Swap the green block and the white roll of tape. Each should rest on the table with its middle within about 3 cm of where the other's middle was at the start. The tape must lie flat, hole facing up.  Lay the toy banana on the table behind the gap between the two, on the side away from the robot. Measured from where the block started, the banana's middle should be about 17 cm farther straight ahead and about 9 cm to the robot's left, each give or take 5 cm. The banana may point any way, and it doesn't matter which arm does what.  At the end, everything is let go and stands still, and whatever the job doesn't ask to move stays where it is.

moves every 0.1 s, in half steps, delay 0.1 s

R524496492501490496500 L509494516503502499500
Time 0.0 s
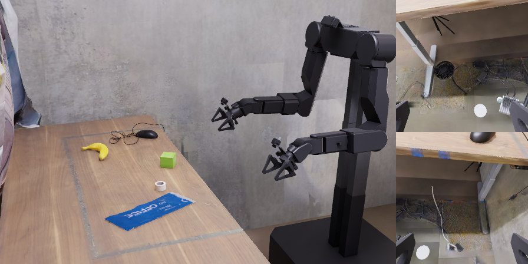C520 R518685779416551480469486594099e629665825 L569691649425555463466516593099e682665684

R548490483502478494500 L518492532504504495500
R574478482505466493500 L529482551506506494500
R590472479507460492500 L533478563509508493500
R602462470506454494500 L536470578510510495493
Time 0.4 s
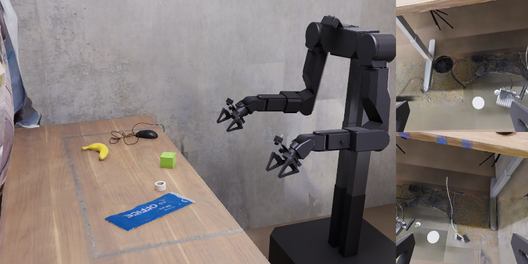C520 R529685776425557467453488587099e633664830 L574689653428559465467515593099e685666685

R613460462507450492500 L538466590512510496493
R615462462508448490500 L542464596513512494492
R615460462506446489500 L542462598513512494500
R615462464507448492500 L541458593513512494494
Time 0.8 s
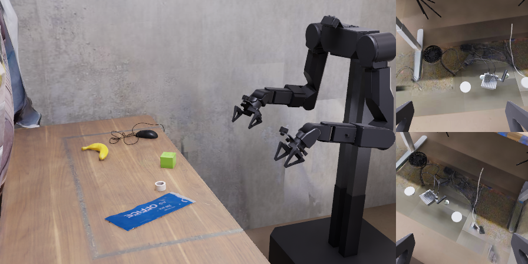C520 R552680768447566446424492564099e637660843 L582684668430567473473510596090e692666691

R616466465507448492500 L542462591515512495500
R613470464506452489500 L535464580511510498495
R600472470505456491500 L533470573510508497500
R583476474503462492500 L527476562508508496500
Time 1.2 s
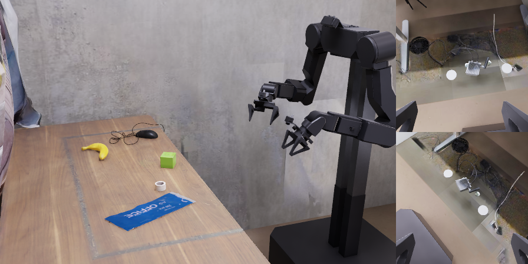C520 R574674762475572436406497534099e635655851 L590678682433572483479504598083e698666696

R566480481504470495500 L524480553508506496500
R534486487503484499500 L514488533505504498500
R510486491499494504500 L505494521
R499490496 L502502513
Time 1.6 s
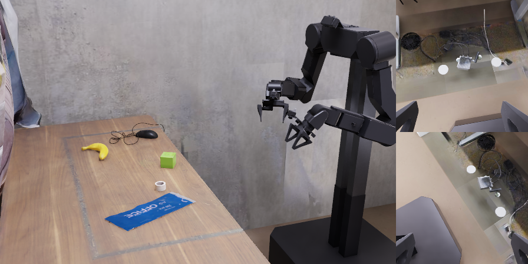C520 R585673759489575435402502519099e633654853 L594674689434574488482500598082e700666700

R501492498 L502504511
R501492498 L502504511
R501494498 L501502509
R501494498 L500500506
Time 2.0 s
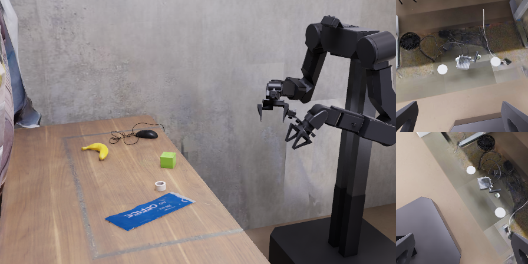C520 R585672759488575434402501519099e633654853 L594674690434574488482500598082e700666700

R500498500
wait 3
B505501501
B510501501
B515502501
B519502500
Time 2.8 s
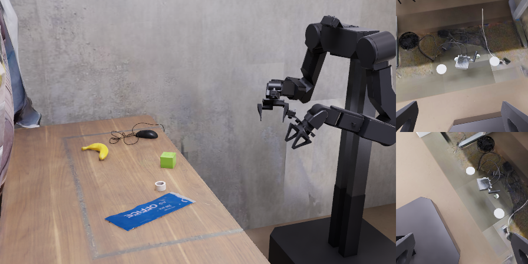C520 R585672758488574434402500518099e632654853 L594674690434574489483500598082e699666700

B521502500
B521503500
B521503500
B521503500
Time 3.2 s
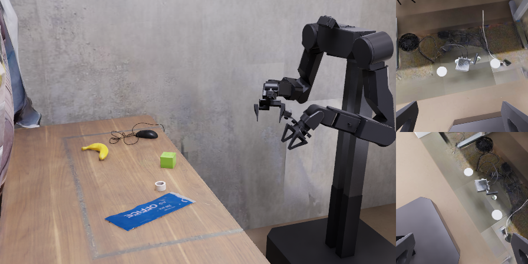C520 R580672756488574434402500518099e627654851 L589674688434574489483500598082e694666698

B521503500
B521503500
B521503500
B521502500
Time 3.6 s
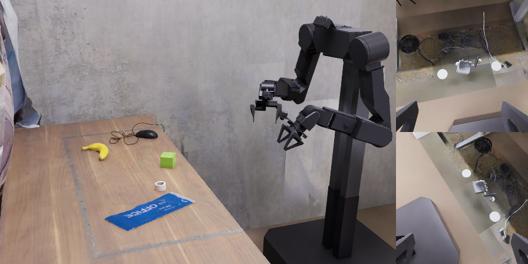C520 R575672754488574434402500518099e622654849 L584674686434574489483500598082e690666696

B521502500
B521502500
B520503500
B520503500
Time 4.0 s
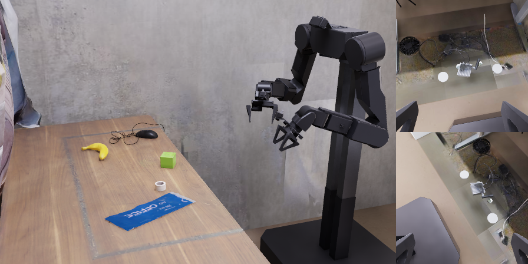C520 R570672752488574434402500518099e618654847 L579674684434574489483500598082e685666694

B520503500
B521503500
B521503500
B521503500
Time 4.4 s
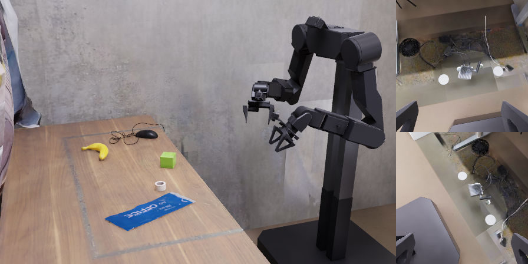C520 R566672750488574434402500518099e614654845 L576674682434574489483500598082e681666692

B521503500
B521503500
B521503500
B521503500
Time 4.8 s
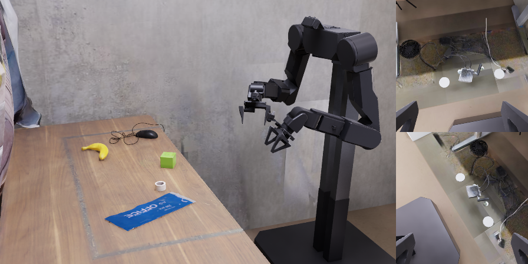C520 R562672748488574434402500518099e609654843 L571674680434574489483500598082e676666690

B521502500
B520502500
B520502500
B520503500
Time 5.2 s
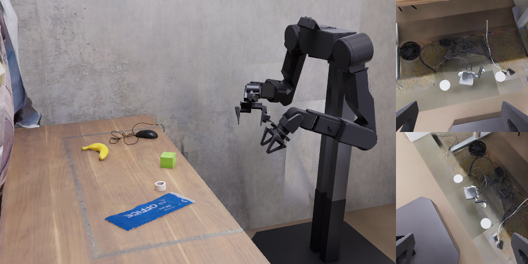C520 R557672746488574434402500518099e605654840 L566674678434574489483500598082e672666688

B521503500
B521503500
B521503500
B521503500
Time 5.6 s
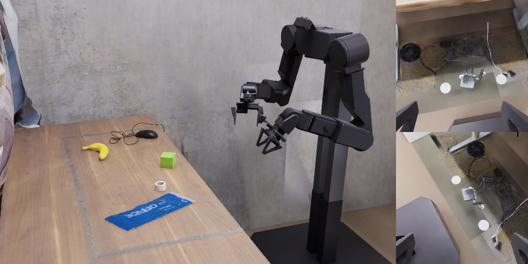C520 R553672744488574434402500518099e600654838 L562674676434574489483500598082e667666685

B521503500
B521503500
B521503500
B521503500
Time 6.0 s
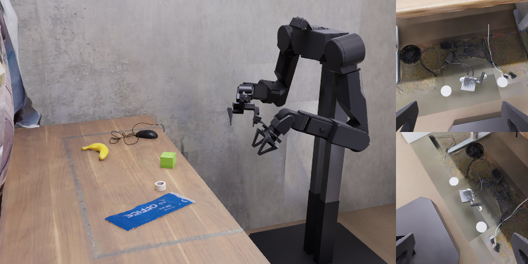C520 R547672741488574434402500518099e595654836 L556674673434574489483500598082e662666683

B521503500
B520502500
B520502500
B520502500
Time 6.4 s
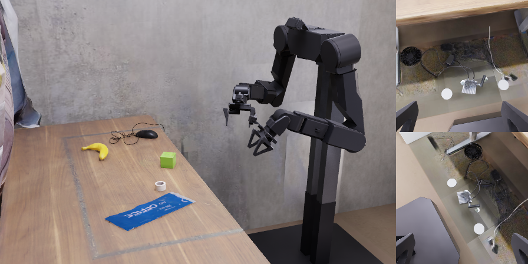C520 R543672739488574434402500518099e591654834 L552674671434574489483500598082e658666681

B521503500
B521503500
B521503500
B521503500
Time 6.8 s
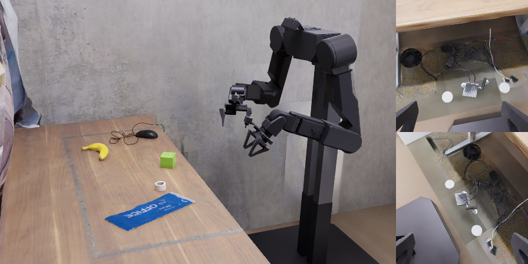C520 R539672737488574434402500518099e586654832 L548674669434574489483500598082e654666679

B521503500
B521503500
B521503500
B521503500
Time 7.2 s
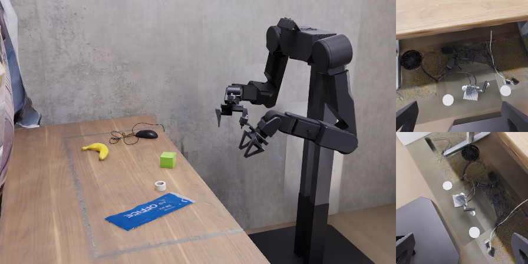C520 R534672735488574434402500518099e582654830 L543674667434574489483500598082e649666677

B520503500
B520503500
B520503500
B521502500
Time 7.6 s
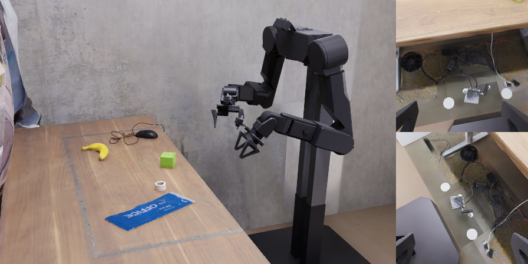C520 R530672733488574434402500518099e577654828 L539674665434574489483500598082e644666675

B521502500
B521502500
B521503500
B521503500
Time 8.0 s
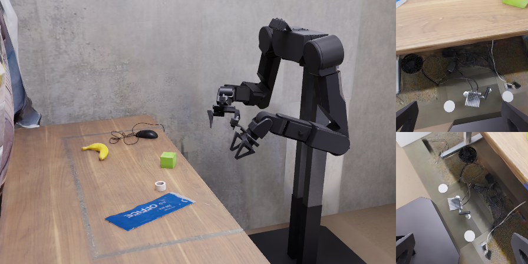C520 R525672731488574434402500518099e572654826 L534674663434574489483500598082e640666673

B521503500
B521503500
B521503500
B520503500
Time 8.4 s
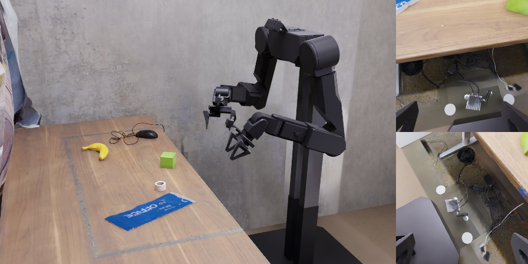C520 R520672729488574434402500518099e568654824 L529674661434574489483500598082e635666671

B520503500
B520503500
B521503500
B521503500
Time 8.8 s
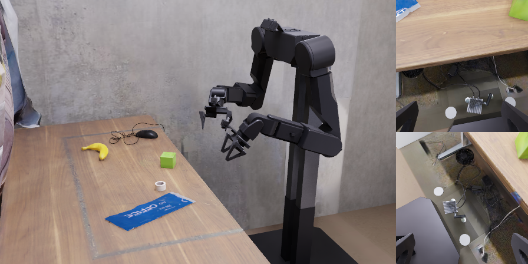C520 R516672726488574434402500518099e563654821 L525674659434574489483500598082e631666668

B521502500
B521502500
B521502500
B521503500
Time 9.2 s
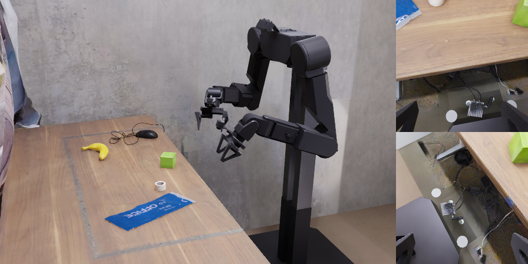C520 R511672724488574434402500518099e559654819 L520674657434574489483500598082e626666666

B521503500
B521503500
B520503500
B520503500
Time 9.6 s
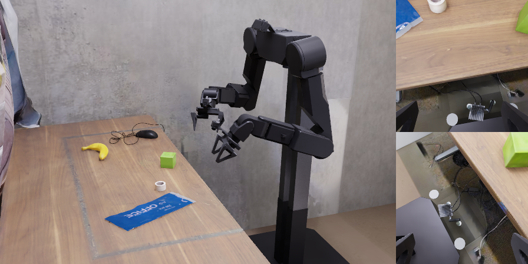C520 R507672722488574434402500518099e554654817 L516674654434574489483500598082e621666664

B520503500
B521503500
B521503500
B521503500
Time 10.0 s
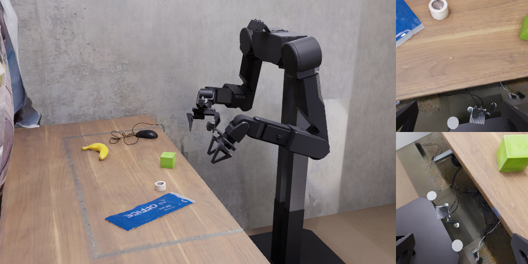C520 R502672720488574434402500518099e550654815 L511674652434574489483500598082e617666662

B521503500
B521502500
B521502500
B521502500
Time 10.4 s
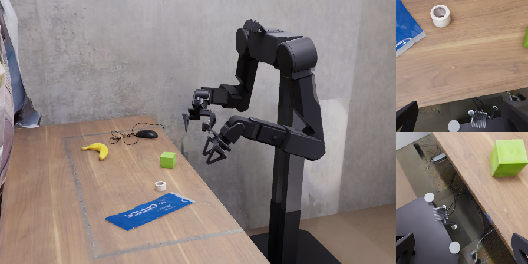C520 R497672718488574434402500518099e545654813 L507674650434574489483500598082e612666660

B521503500
B520503500
B520503500
B520503500
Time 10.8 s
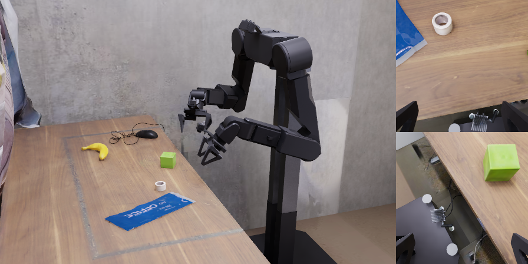C520 R493672716488574434402500518099e540654811 L502674648434574489483500598082e608666658

B521503500
B521503500
B521503500
B521503500
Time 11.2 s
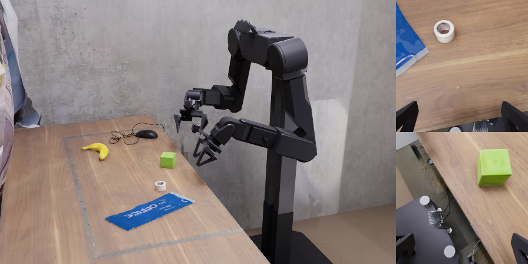C520 R488672713488574434402500518099e535654808 L497674646434574489483500598082e602666655

B521503500
B521503500
B521503500
B521502500
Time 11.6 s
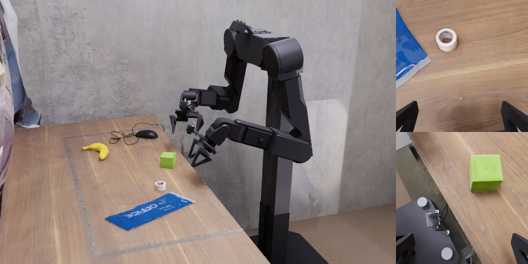C520 R484672712488574434402500518099e531654806 L493674644434574489483500598082e598666654

B520502500
B520502500
B520503500
B521503500
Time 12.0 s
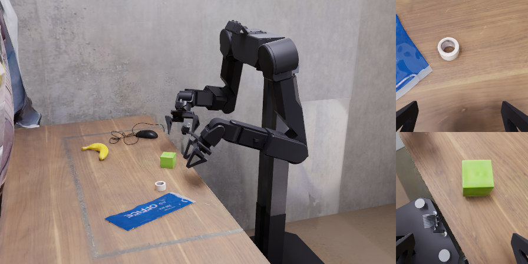C520 R479672710488574434402500518099e526654804 L488674642434574489483500598082e594666652

B521503500
B521503500
B521503500
B521503500
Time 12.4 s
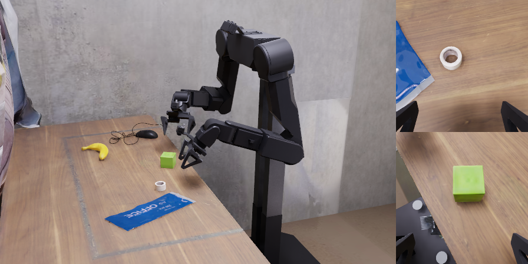C520 R474672707488574434402500518099e521654802 L483674639434574489483500598082e589666649

B521503500
B521503500
B521503500
B520503500
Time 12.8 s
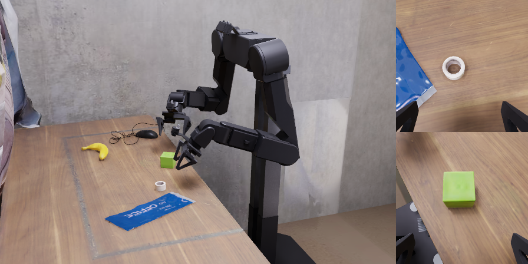C520 R470672705488574434402500518099e517654800 L479674637434574489483500598082e585666647

B520502500
B515502500
B511501500
B506501500
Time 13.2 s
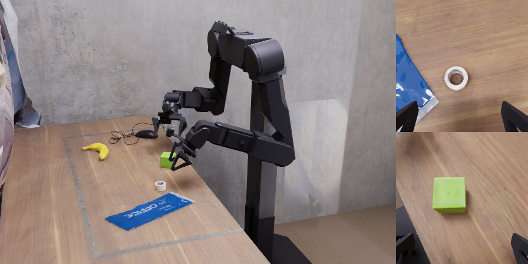C520 R465672703488574434402500518099e513654798 L474674635434574489483500598082e580666645

hold
hold
hold
R506514477504498499500 L487522493499500496500
R515530452511496498500 L476540485501500490500
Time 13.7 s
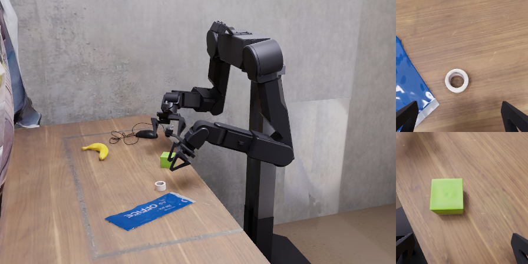C520 R465672703488575435402500518099e512654796 L474675635434575489483500598082e579666645

R522548419510494495500 L461566480502500484500
R522562408510496495500 L455578478502500484500
R515576429506498494500 L464580483502500488500
R506578447502498494500 L474576491502500494500
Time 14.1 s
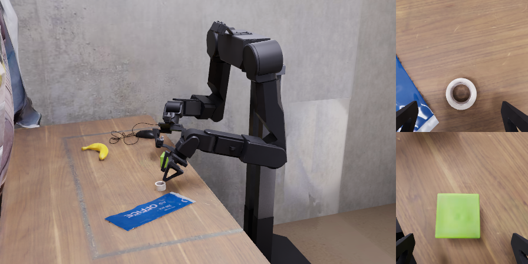C520 R468681690489580441401498515099e511660785 L467685632440579489483500598082e573667642

R498568476504500495500 L485558495
R500550483 L490544499
R500524487 L490518499
R501510492 L491506501
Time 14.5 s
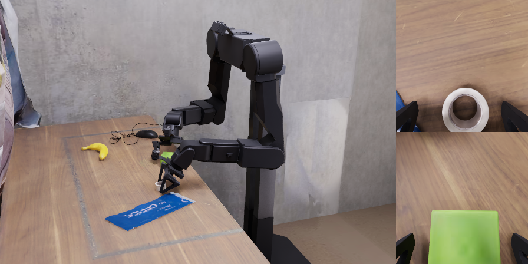C520 R469692685491581442401499515099e511662781 L465695631442581489482500598082e571667642

R498502493 L493500502
R498502493 L493500502
R498502493 L493500502
R498502493 L493500502
R500500494 L495500502
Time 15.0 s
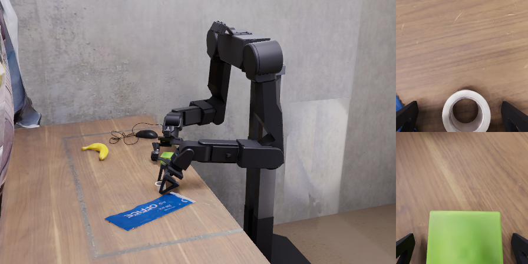C520 R468693685491581442401500515099e511662780 L464696630442581489482500598082e570668642

R501500496
hold
hold
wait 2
R500500500500500500460 L500500500500500500460
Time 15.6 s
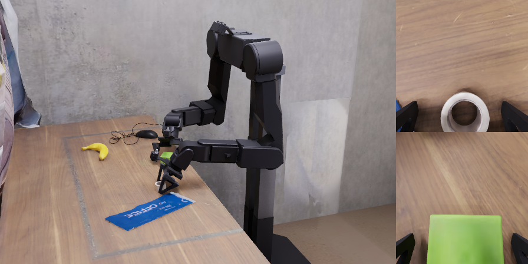C520 R469693684491581442401500515099e511662780 L464696631442581490483500598082e570668642

R500500500500500500460 L500500500500500500460
R500500500500500500460 L500500500500500500460
R500500500500500500478 L500500500500500500480
R500500500500500500490 L500500500500500500489
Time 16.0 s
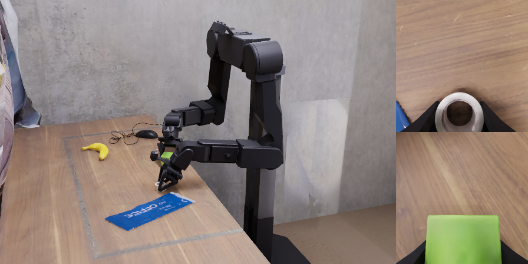C520 R469693684491581442401500515054e511662780 L464696631442581490483500598039e570668642

R500500500500500500490 L500500500500500500489
R500500500500500500490 L500500500500500500489
R501470496 L501474498
R500440494 L501450496
R495416454497508503490 L509422474499498504490
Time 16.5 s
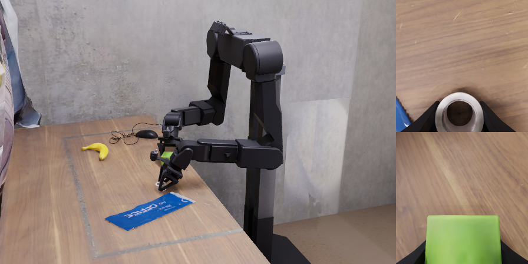C520 R469692685493583444401502515053e510663777 L464695631444582490483500598039e569668641

R488402415494512506490 L516406448498496506490
R494426366487510506490 L535420402495492507490
R494460356492512506490 L550442369492490506490
R500492356496514499490 L563462359489490500490
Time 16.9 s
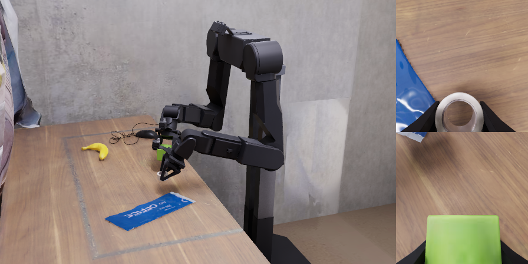C520 R466678667485581444403499524053e507666760 L468682623442581492482496598039e571666636

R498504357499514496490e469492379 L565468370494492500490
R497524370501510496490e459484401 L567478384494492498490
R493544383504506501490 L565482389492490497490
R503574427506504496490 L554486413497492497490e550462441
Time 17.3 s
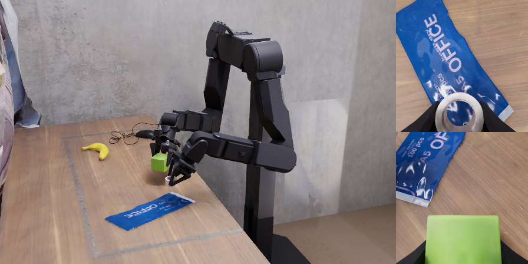C520 R464679636478579443406499535053e502665736 L479674598441580488477498597039e580660621

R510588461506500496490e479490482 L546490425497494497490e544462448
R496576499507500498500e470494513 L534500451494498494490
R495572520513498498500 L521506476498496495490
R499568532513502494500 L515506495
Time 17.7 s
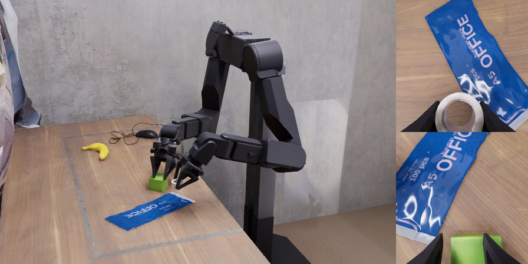C520 R464684626478576439406499534041e498663729 L483672589442580485475499597039e585656614

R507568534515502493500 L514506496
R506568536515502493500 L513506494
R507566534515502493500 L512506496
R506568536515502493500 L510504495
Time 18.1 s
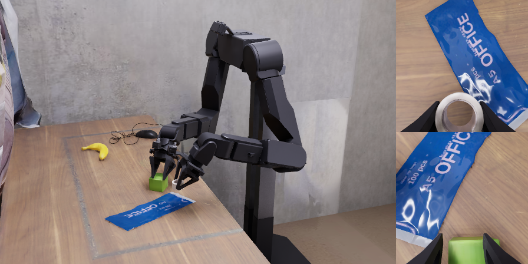C520 R464684625478576438406499534041e498663729 L483673589442580485475499597039e585656614

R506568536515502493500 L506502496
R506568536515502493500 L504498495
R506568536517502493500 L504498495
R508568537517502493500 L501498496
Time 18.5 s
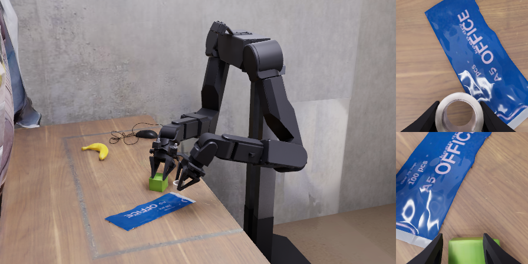C520 R464684625478575438406499533041e498663729 L484673589443581485474500597039e586655614

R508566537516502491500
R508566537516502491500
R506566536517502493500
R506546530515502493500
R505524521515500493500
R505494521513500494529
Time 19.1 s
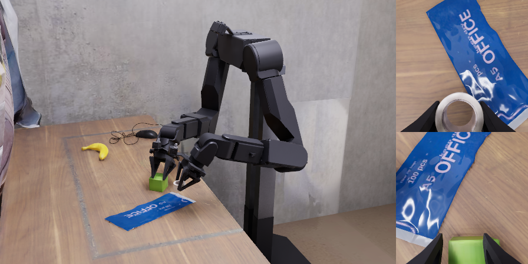C520 R464684626479578441406499533041e497662729 L484673588443581485474500597039e586655614

R505466521508500494529e468492512
R504462548501500498540e469498546
R496464577499496508529
R501476581496498505516
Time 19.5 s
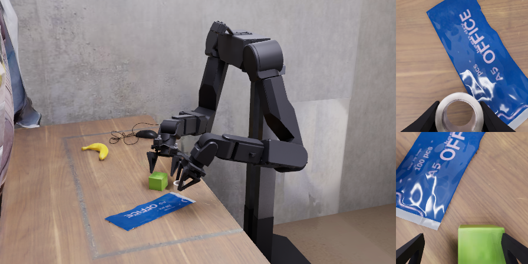C520 R466680632482582446405500532086e494662732 L485673588443581485474500597039e586655614

R512484566
R510488538
R500488519e494500521
R499492508e492498512
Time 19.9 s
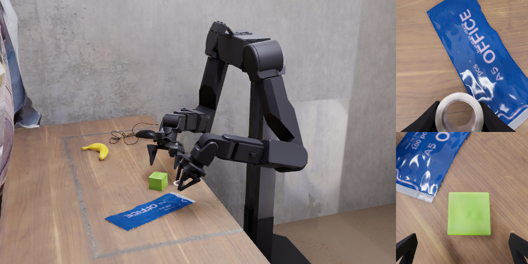C520 R467679641482581445405500531094e494663741 L485673588443581485474500597039e586655614

R499496510
R496490505
R497488503
R496492505
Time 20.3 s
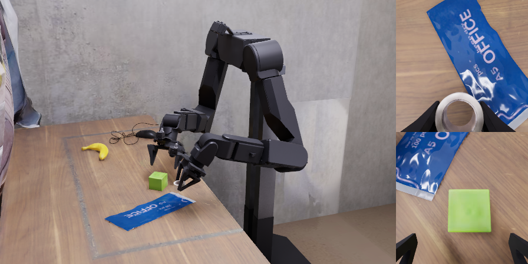C520 R467679642482581445405500531094e493663742 L485673588443581485474500597039e586655614

R497496503
hold
hold
hold
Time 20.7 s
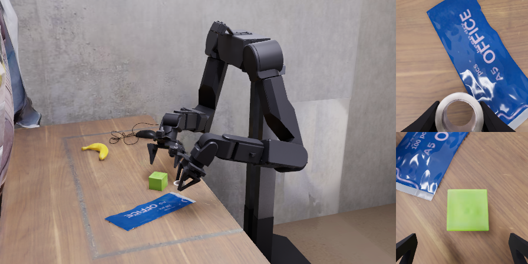C520 R467678643482581444405500531094e493663742 L485673588443581485474500597039e586655614

R491518484
R481538465
R481572464505500498500
R492590468508498494500
R500582481510498495500e487492483
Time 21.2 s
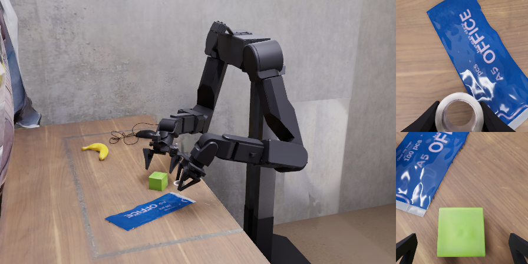C520 R463683636481578441405500531094e491662740 L485673588443581485474500597039e586655614

R500564489508500496500e485492488
R502536494
R503526503507500498500
R506518502
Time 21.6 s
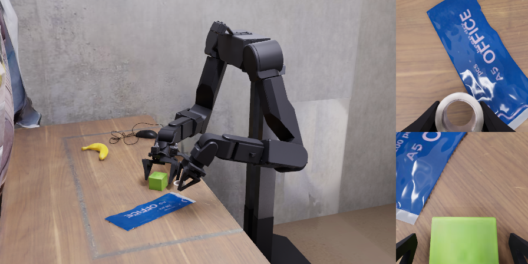C520 R463691634482580442405500531094e489661738 L485673588443581485474500597039e586655614

R504516501
R504514501
R502514501
R502512501
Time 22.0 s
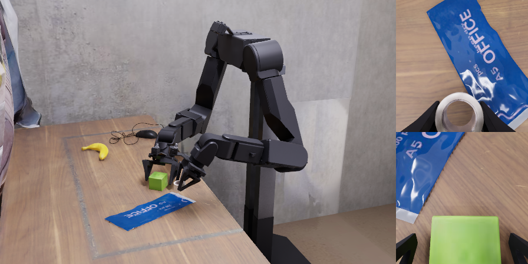C520 R463692634482580443405500531094e489661738 L485673588443581485474500597039e586655614

R502506501
hold
hold
hold
R501500498498500499460
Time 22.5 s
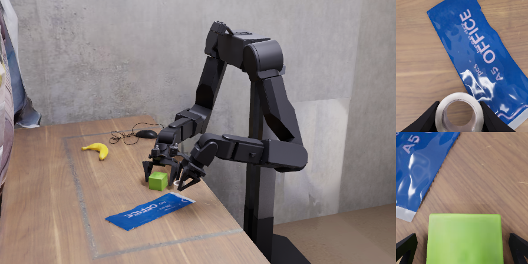C520 R463693634482581444405500531094e489661738 L485673588443581485474500597039e586655614

R501500498498500499460
R500502500500500500462
R500500500500500500483
R500500500500500500490
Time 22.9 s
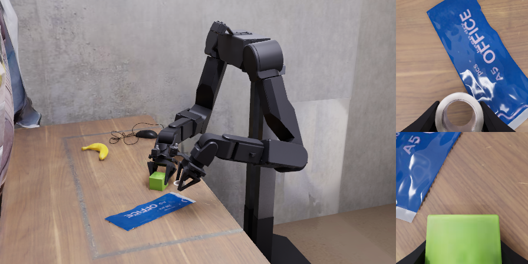C520 R463693634482581444405500531054e489661738 L485673588443581485474500597039e586655614

R500500500500500500490
R500500500500500500490
R501486498500502500490
R501470498
R508466484498504499490
R511466470495506502490
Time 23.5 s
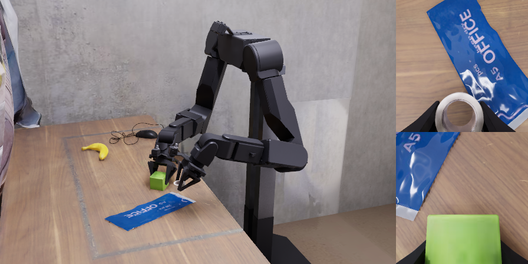C520 R463692635482583446405500532054e489661737 L485673588443581485474500597039e586655614

R513484469493502502490
R512510483e492494493
R504526501e483494505
R497530509
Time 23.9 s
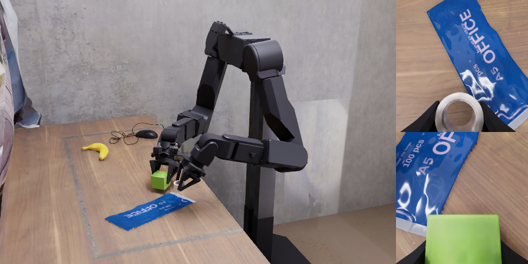C520 R467691629481580443406501533054e490661733 L485673588443581485474500597039e586655614

R490516509
R493506508
R494502506
R494502506
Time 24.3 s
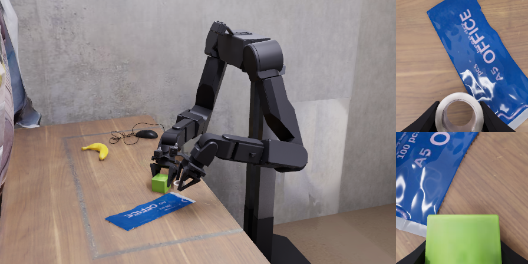C520 R466693629481581444406501534054e489660733 L485673588443581485474500597039e586655614

R494502506
R494502506
R496502505
hold
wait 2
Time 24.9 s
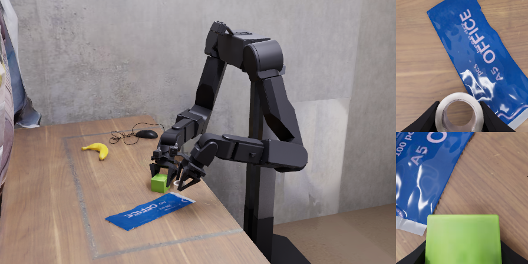C520 R465693630480581444406500534054e489660734 L485673588443581485474500597039e586655614

R500498500500502500530
R500498500500502500530
R501498498500500500522
R500498500500500500505
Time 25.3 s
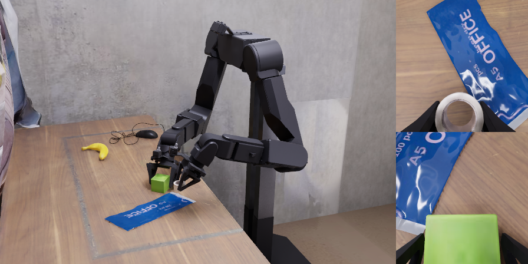C520 R465693630480581445406500534081e489660734 L485673588443581485474500597039e586655614

hold
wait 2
R502472505
R505444510
R498402518495500502500 L496500530
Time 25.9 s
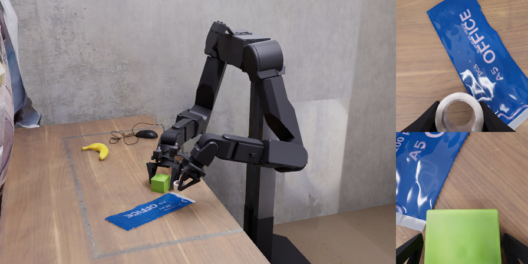C520 R466692632481583447406500534082e488660734 L485673588443581485474500597039e586656615

R490382528492500504500 L490502558
R451398559498492506500 L479500607503512503490e492518533
R425424584506482508500e411458576 L474500637503522503490e492518533
R396460607512482513500e399444598 L478500645502530501490
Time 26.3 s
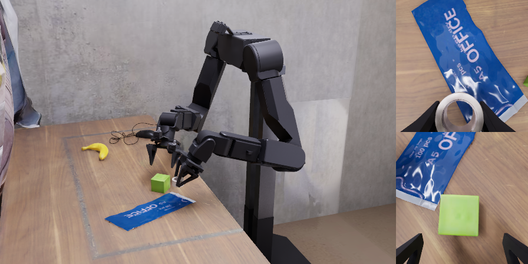C520 R462674642486584448403500526082e480656743 L482674602443581486479502598039e584658619

R392476610515480512500 L474500654506532502490
R403486605516480508500 L474500654503532503490
R401486605516480510500 L474498656503532503490
R395492609518482509500 L474496656504530501490
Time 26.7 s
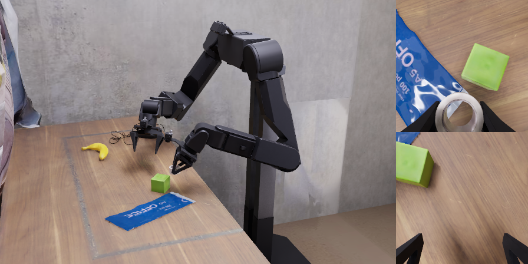C520 R444670663490589455401491506082e464643761 L477675630442581498500502600039e579662626

R391500614521484507500e439410580 L472494656506530502490
R390500611519486507500e443404571 L465488655505532504490e447520542
R393502615523482508500 L464486648502532505490e439518540
R400508613524482504500 L466496647502532505490
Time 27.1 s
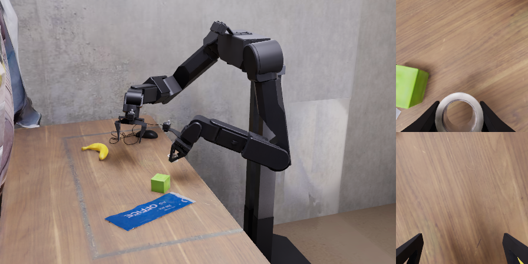C520 R425668684491593464402486487082e453627774 L473674659442581511521502598039e572666636

R400508613522484504500 L470510649504530501490
R397504614521486506500 L476550621503518499490
R396504618523486506500 L476580589503506499490
R406502609520488503500 L495598549503502492490
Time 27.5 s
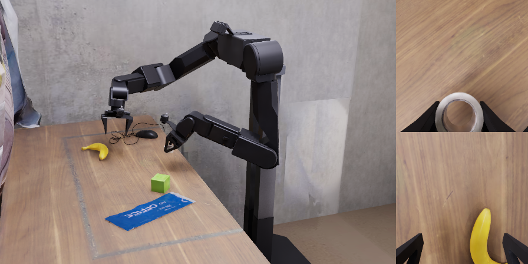C520 R410668702492596474406484469082e448615780 L467679680442579519533502594039e565668644

R411502600518490502500 L509598529501502490490
R430502583514492503500 L511572510500500494490e508498490
R445500563510496501500 L510550508e503498486
R471500534 L509528505
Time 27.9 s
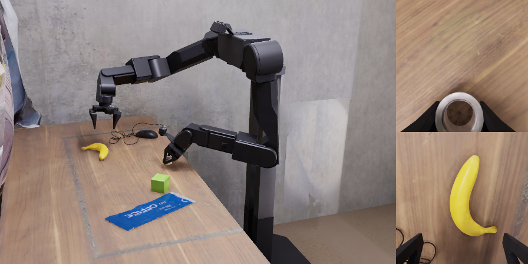C520 R395669720491598485411485457082e445606780 L466693685443580520533500594039e565669646

R488496510e492482497 L506514502
Re496486499 L503506503
R497502508 L503504503
R497500508 L503504503
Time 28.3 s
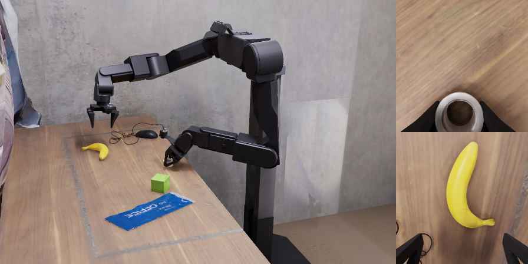C520 R392668722491599486411486456082e444603779 L467695685444580519533501594039e566668645

R498500506 L503504503
R498500506 L501504503
R499502504 L502504501
hold
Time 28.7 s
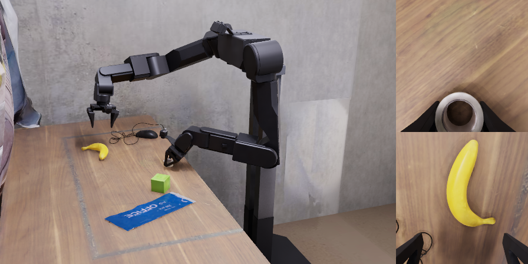C520 R392668723491599486411486457082e444603780 L467695685444581520534500594039e565668645

hold
hold
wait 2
R502526494 L500500500500500500530
R505552487 L500500500500500500530
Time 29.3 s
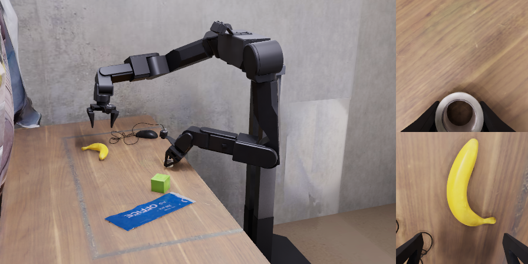C520 R391669723490598485411484457082e444604779 L467696685444581520534500594046e566668644

R513586481503498497500 L507472498500502500522
R525612471504494495500 L514444497500500500505
R524608475502496494500 L523408476501490509500
R518594485502498494500 L536392464504480512500
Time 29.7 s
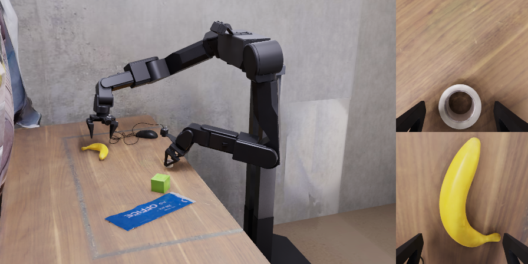C520 R391683719489598485411484456082e443607775 L469691684446582519533500594067e567668644

R510568497 L560412428502472513500
R511554498 L569432397501468515500
R510534495 L575458385500470511500
R513520494 L570466393500472511500
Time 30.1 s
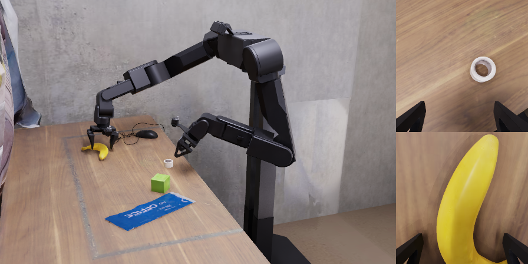C520 R391694719490599486411485457082e443610769 L483677668438578509513500599067e583665642

R513514494 L554470413499476510500
R513514494 L546474431500482506500
R513514494 L524480462501490504500
R513514494 L509484480499496504500
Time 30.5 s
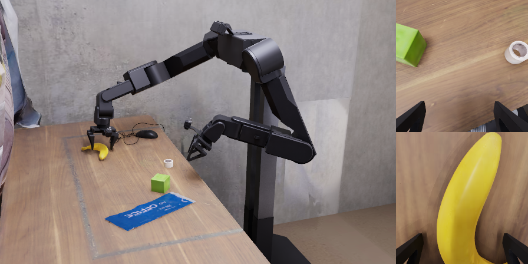C520 R391694719490599486411485457082e443610769 L491674655434575502502499600067e596660637

R511510493 L500488494
R506506496 L499490496
L500490494
L500490494
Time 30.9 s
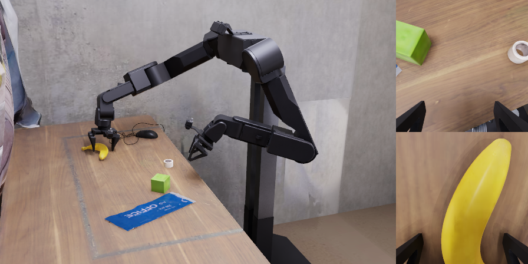C520 R392695718491599487411486456082e443611768 L492673655434575501501499600067e597659637

L501494496
hold
hold
hold
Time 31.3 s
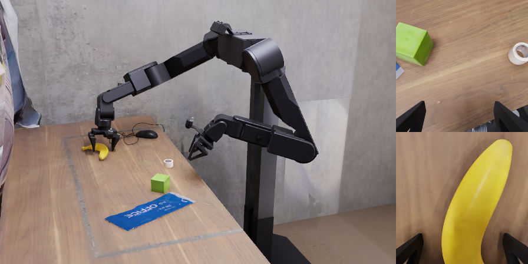C520 R393695718491599487411486456082e443611768 L492673654433574501501499600067e597659637

hold
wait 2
R500500500500500500460
R500500500500500500460
R500498500500500500460
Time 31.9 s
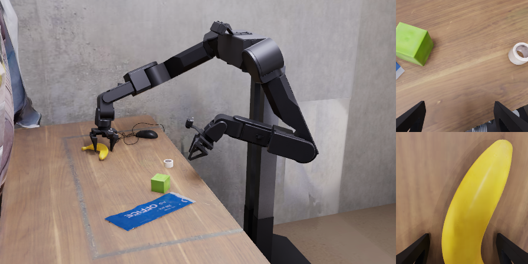C520 R393695718491599487411486456058e443611768 L492673654433574501501499600067e598659637

R500500500500500500473
R501500498500500500487
R500498500500500500489
R501500498500500500490
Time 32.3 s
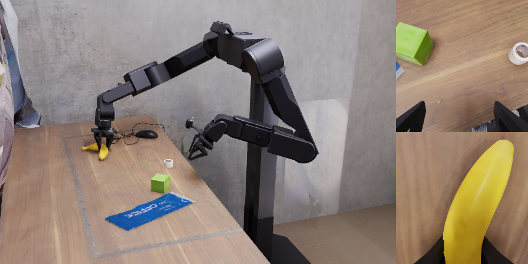C520 R393695718491599487411486456032e443611769 L492673654433574501501499600067e598659637

R500498500500500500490
R501472498
R501444496
R512418466495500502490
R523408447494504504490
R548434409492504506490
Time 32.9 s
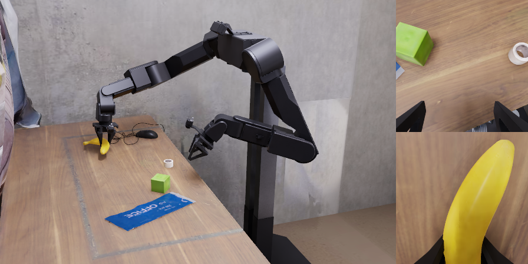C520 R395686716492599490410489459032e444612770 L492673654433574501501499600067e598659637

R570472393492504504490
R587494376494502500490
R584490371494500500490
R581484374493502502490
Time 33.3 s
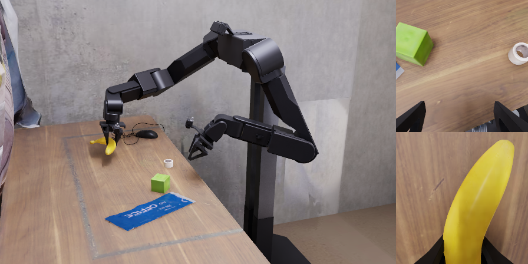C520 R408682698490599491407488466032e447621767 L492673654433574501501499600067e598659637

R581486380495504502490
R587490380494502500490
R586490378494502500490e503514427
R585492382496502501490e500504422
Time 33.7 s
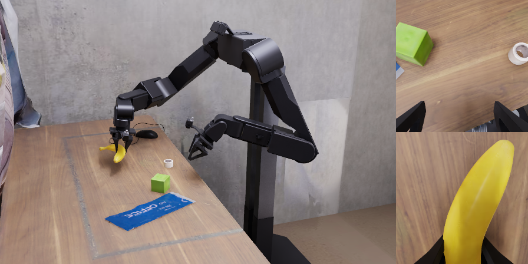C520 R423681675490599490404487474032e450629754 L492673654433574501501499600067e598659637

R581492391501500504490
R566506398
R562532410496494501490e512504426
R539564457e509500452
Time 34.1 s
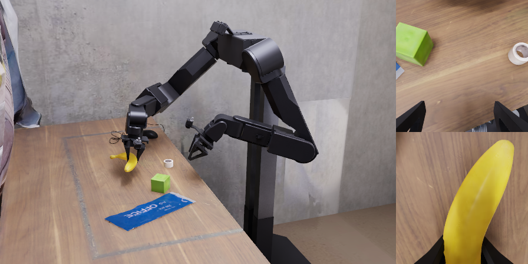C520 R438682653488598487404485475032e452631738 L492673654433574501501499600067e598659637

R508574494506500500490
R488554510506504502490
R494542511506502500490
R499520502
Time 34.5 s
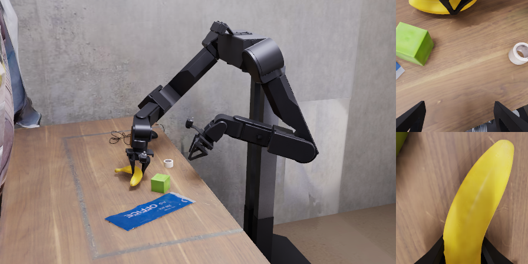C520 R441694650489599488404486475032e454632732 L492673654433574501501499600067e598659637

R500506500
hold
R497502503
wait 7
R498498499500500500536
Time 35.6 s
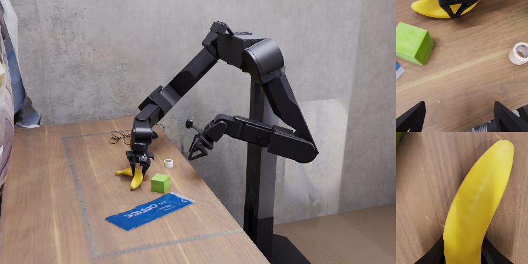C520 R442695649489599489404486474032e454632731 L492673654433574501501499600067e598659637

R500500500500500500536
R500500500500500500525
R500500500500500500506
hold
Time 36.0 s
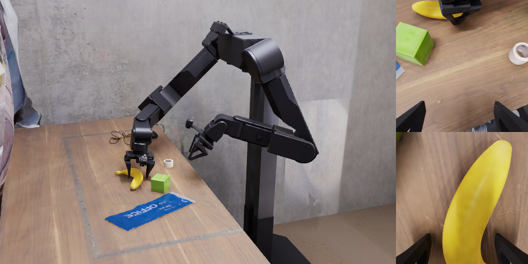C520 R442695650489599489404486474065e454632732 L492673654433574501501499600067e598659637

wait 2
R503478503
R504458506
R511428500494500500500
R508404496491500501500
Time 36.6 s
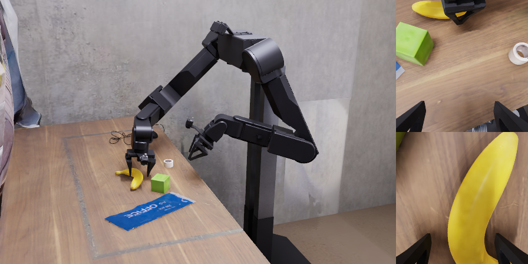C520 R443692652489599493404488474065e453631733 L492673654433574501501499600067e598659637

R506394496491498501500e465456521
R506394496490496503500e460442517
R499408504497494509500
R512430502495494502500
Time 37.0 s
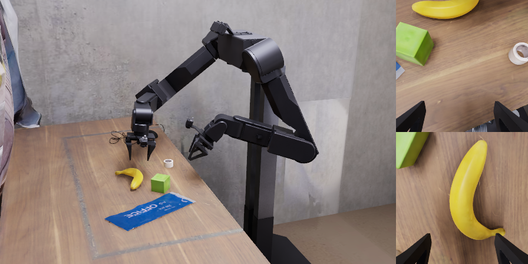C520 R443675652489599491404487476065e449625736 L492673654433574501501499600067e598659637

R516460497494496500500e485474507
R505476498e487478506
R497484503
R504492499
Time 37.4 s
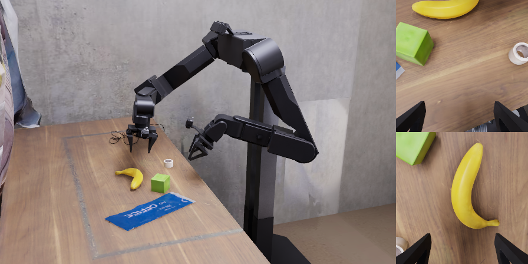C520 R444669653489599490404486476065e446621737 L492673654433574501501499600067e598659637

R505492498
R504492499
R504494499
R502496501
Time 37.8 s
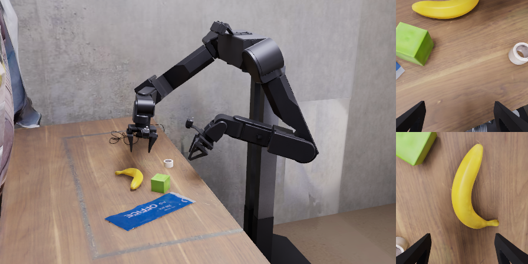C520 R444668653488599489404486475065e446621737 L492673654433574501501499600067e598659637

hold
hold
hold
hold
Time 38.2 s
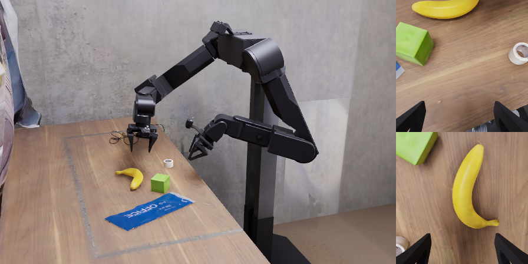C520 R445668653489599489404486475065e446621738 L492673654433574501501499600067e598659637

hold
hold
hold
hold
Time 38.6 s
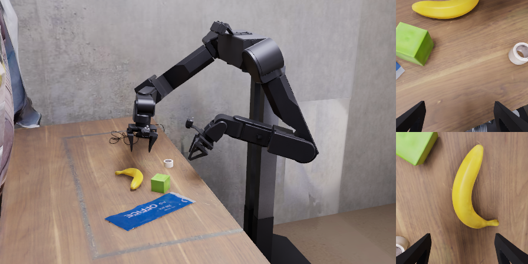C520 R445668653488599489404486475065e446621738 L492673654433574501501499600067e598659637

hold
hold
hold
hold
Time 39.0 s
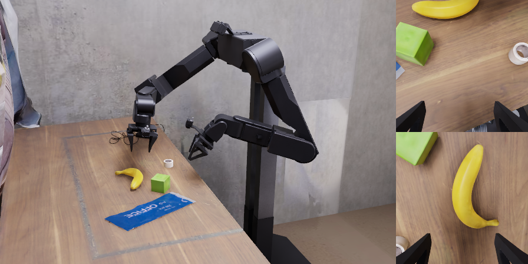C520 R445668653488599489404486475065e446621738 L492673654433574501501499600067e598659637

hold
hold
hold
hold
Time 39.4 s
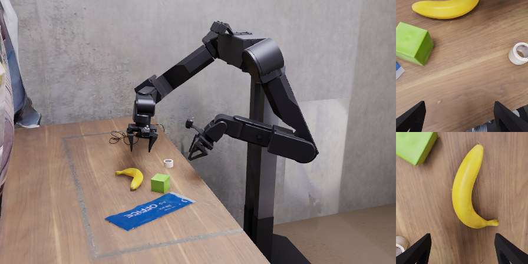C520 R445668653488599489404486475065e446621738 L492673654433574501501499600067e598659637

done
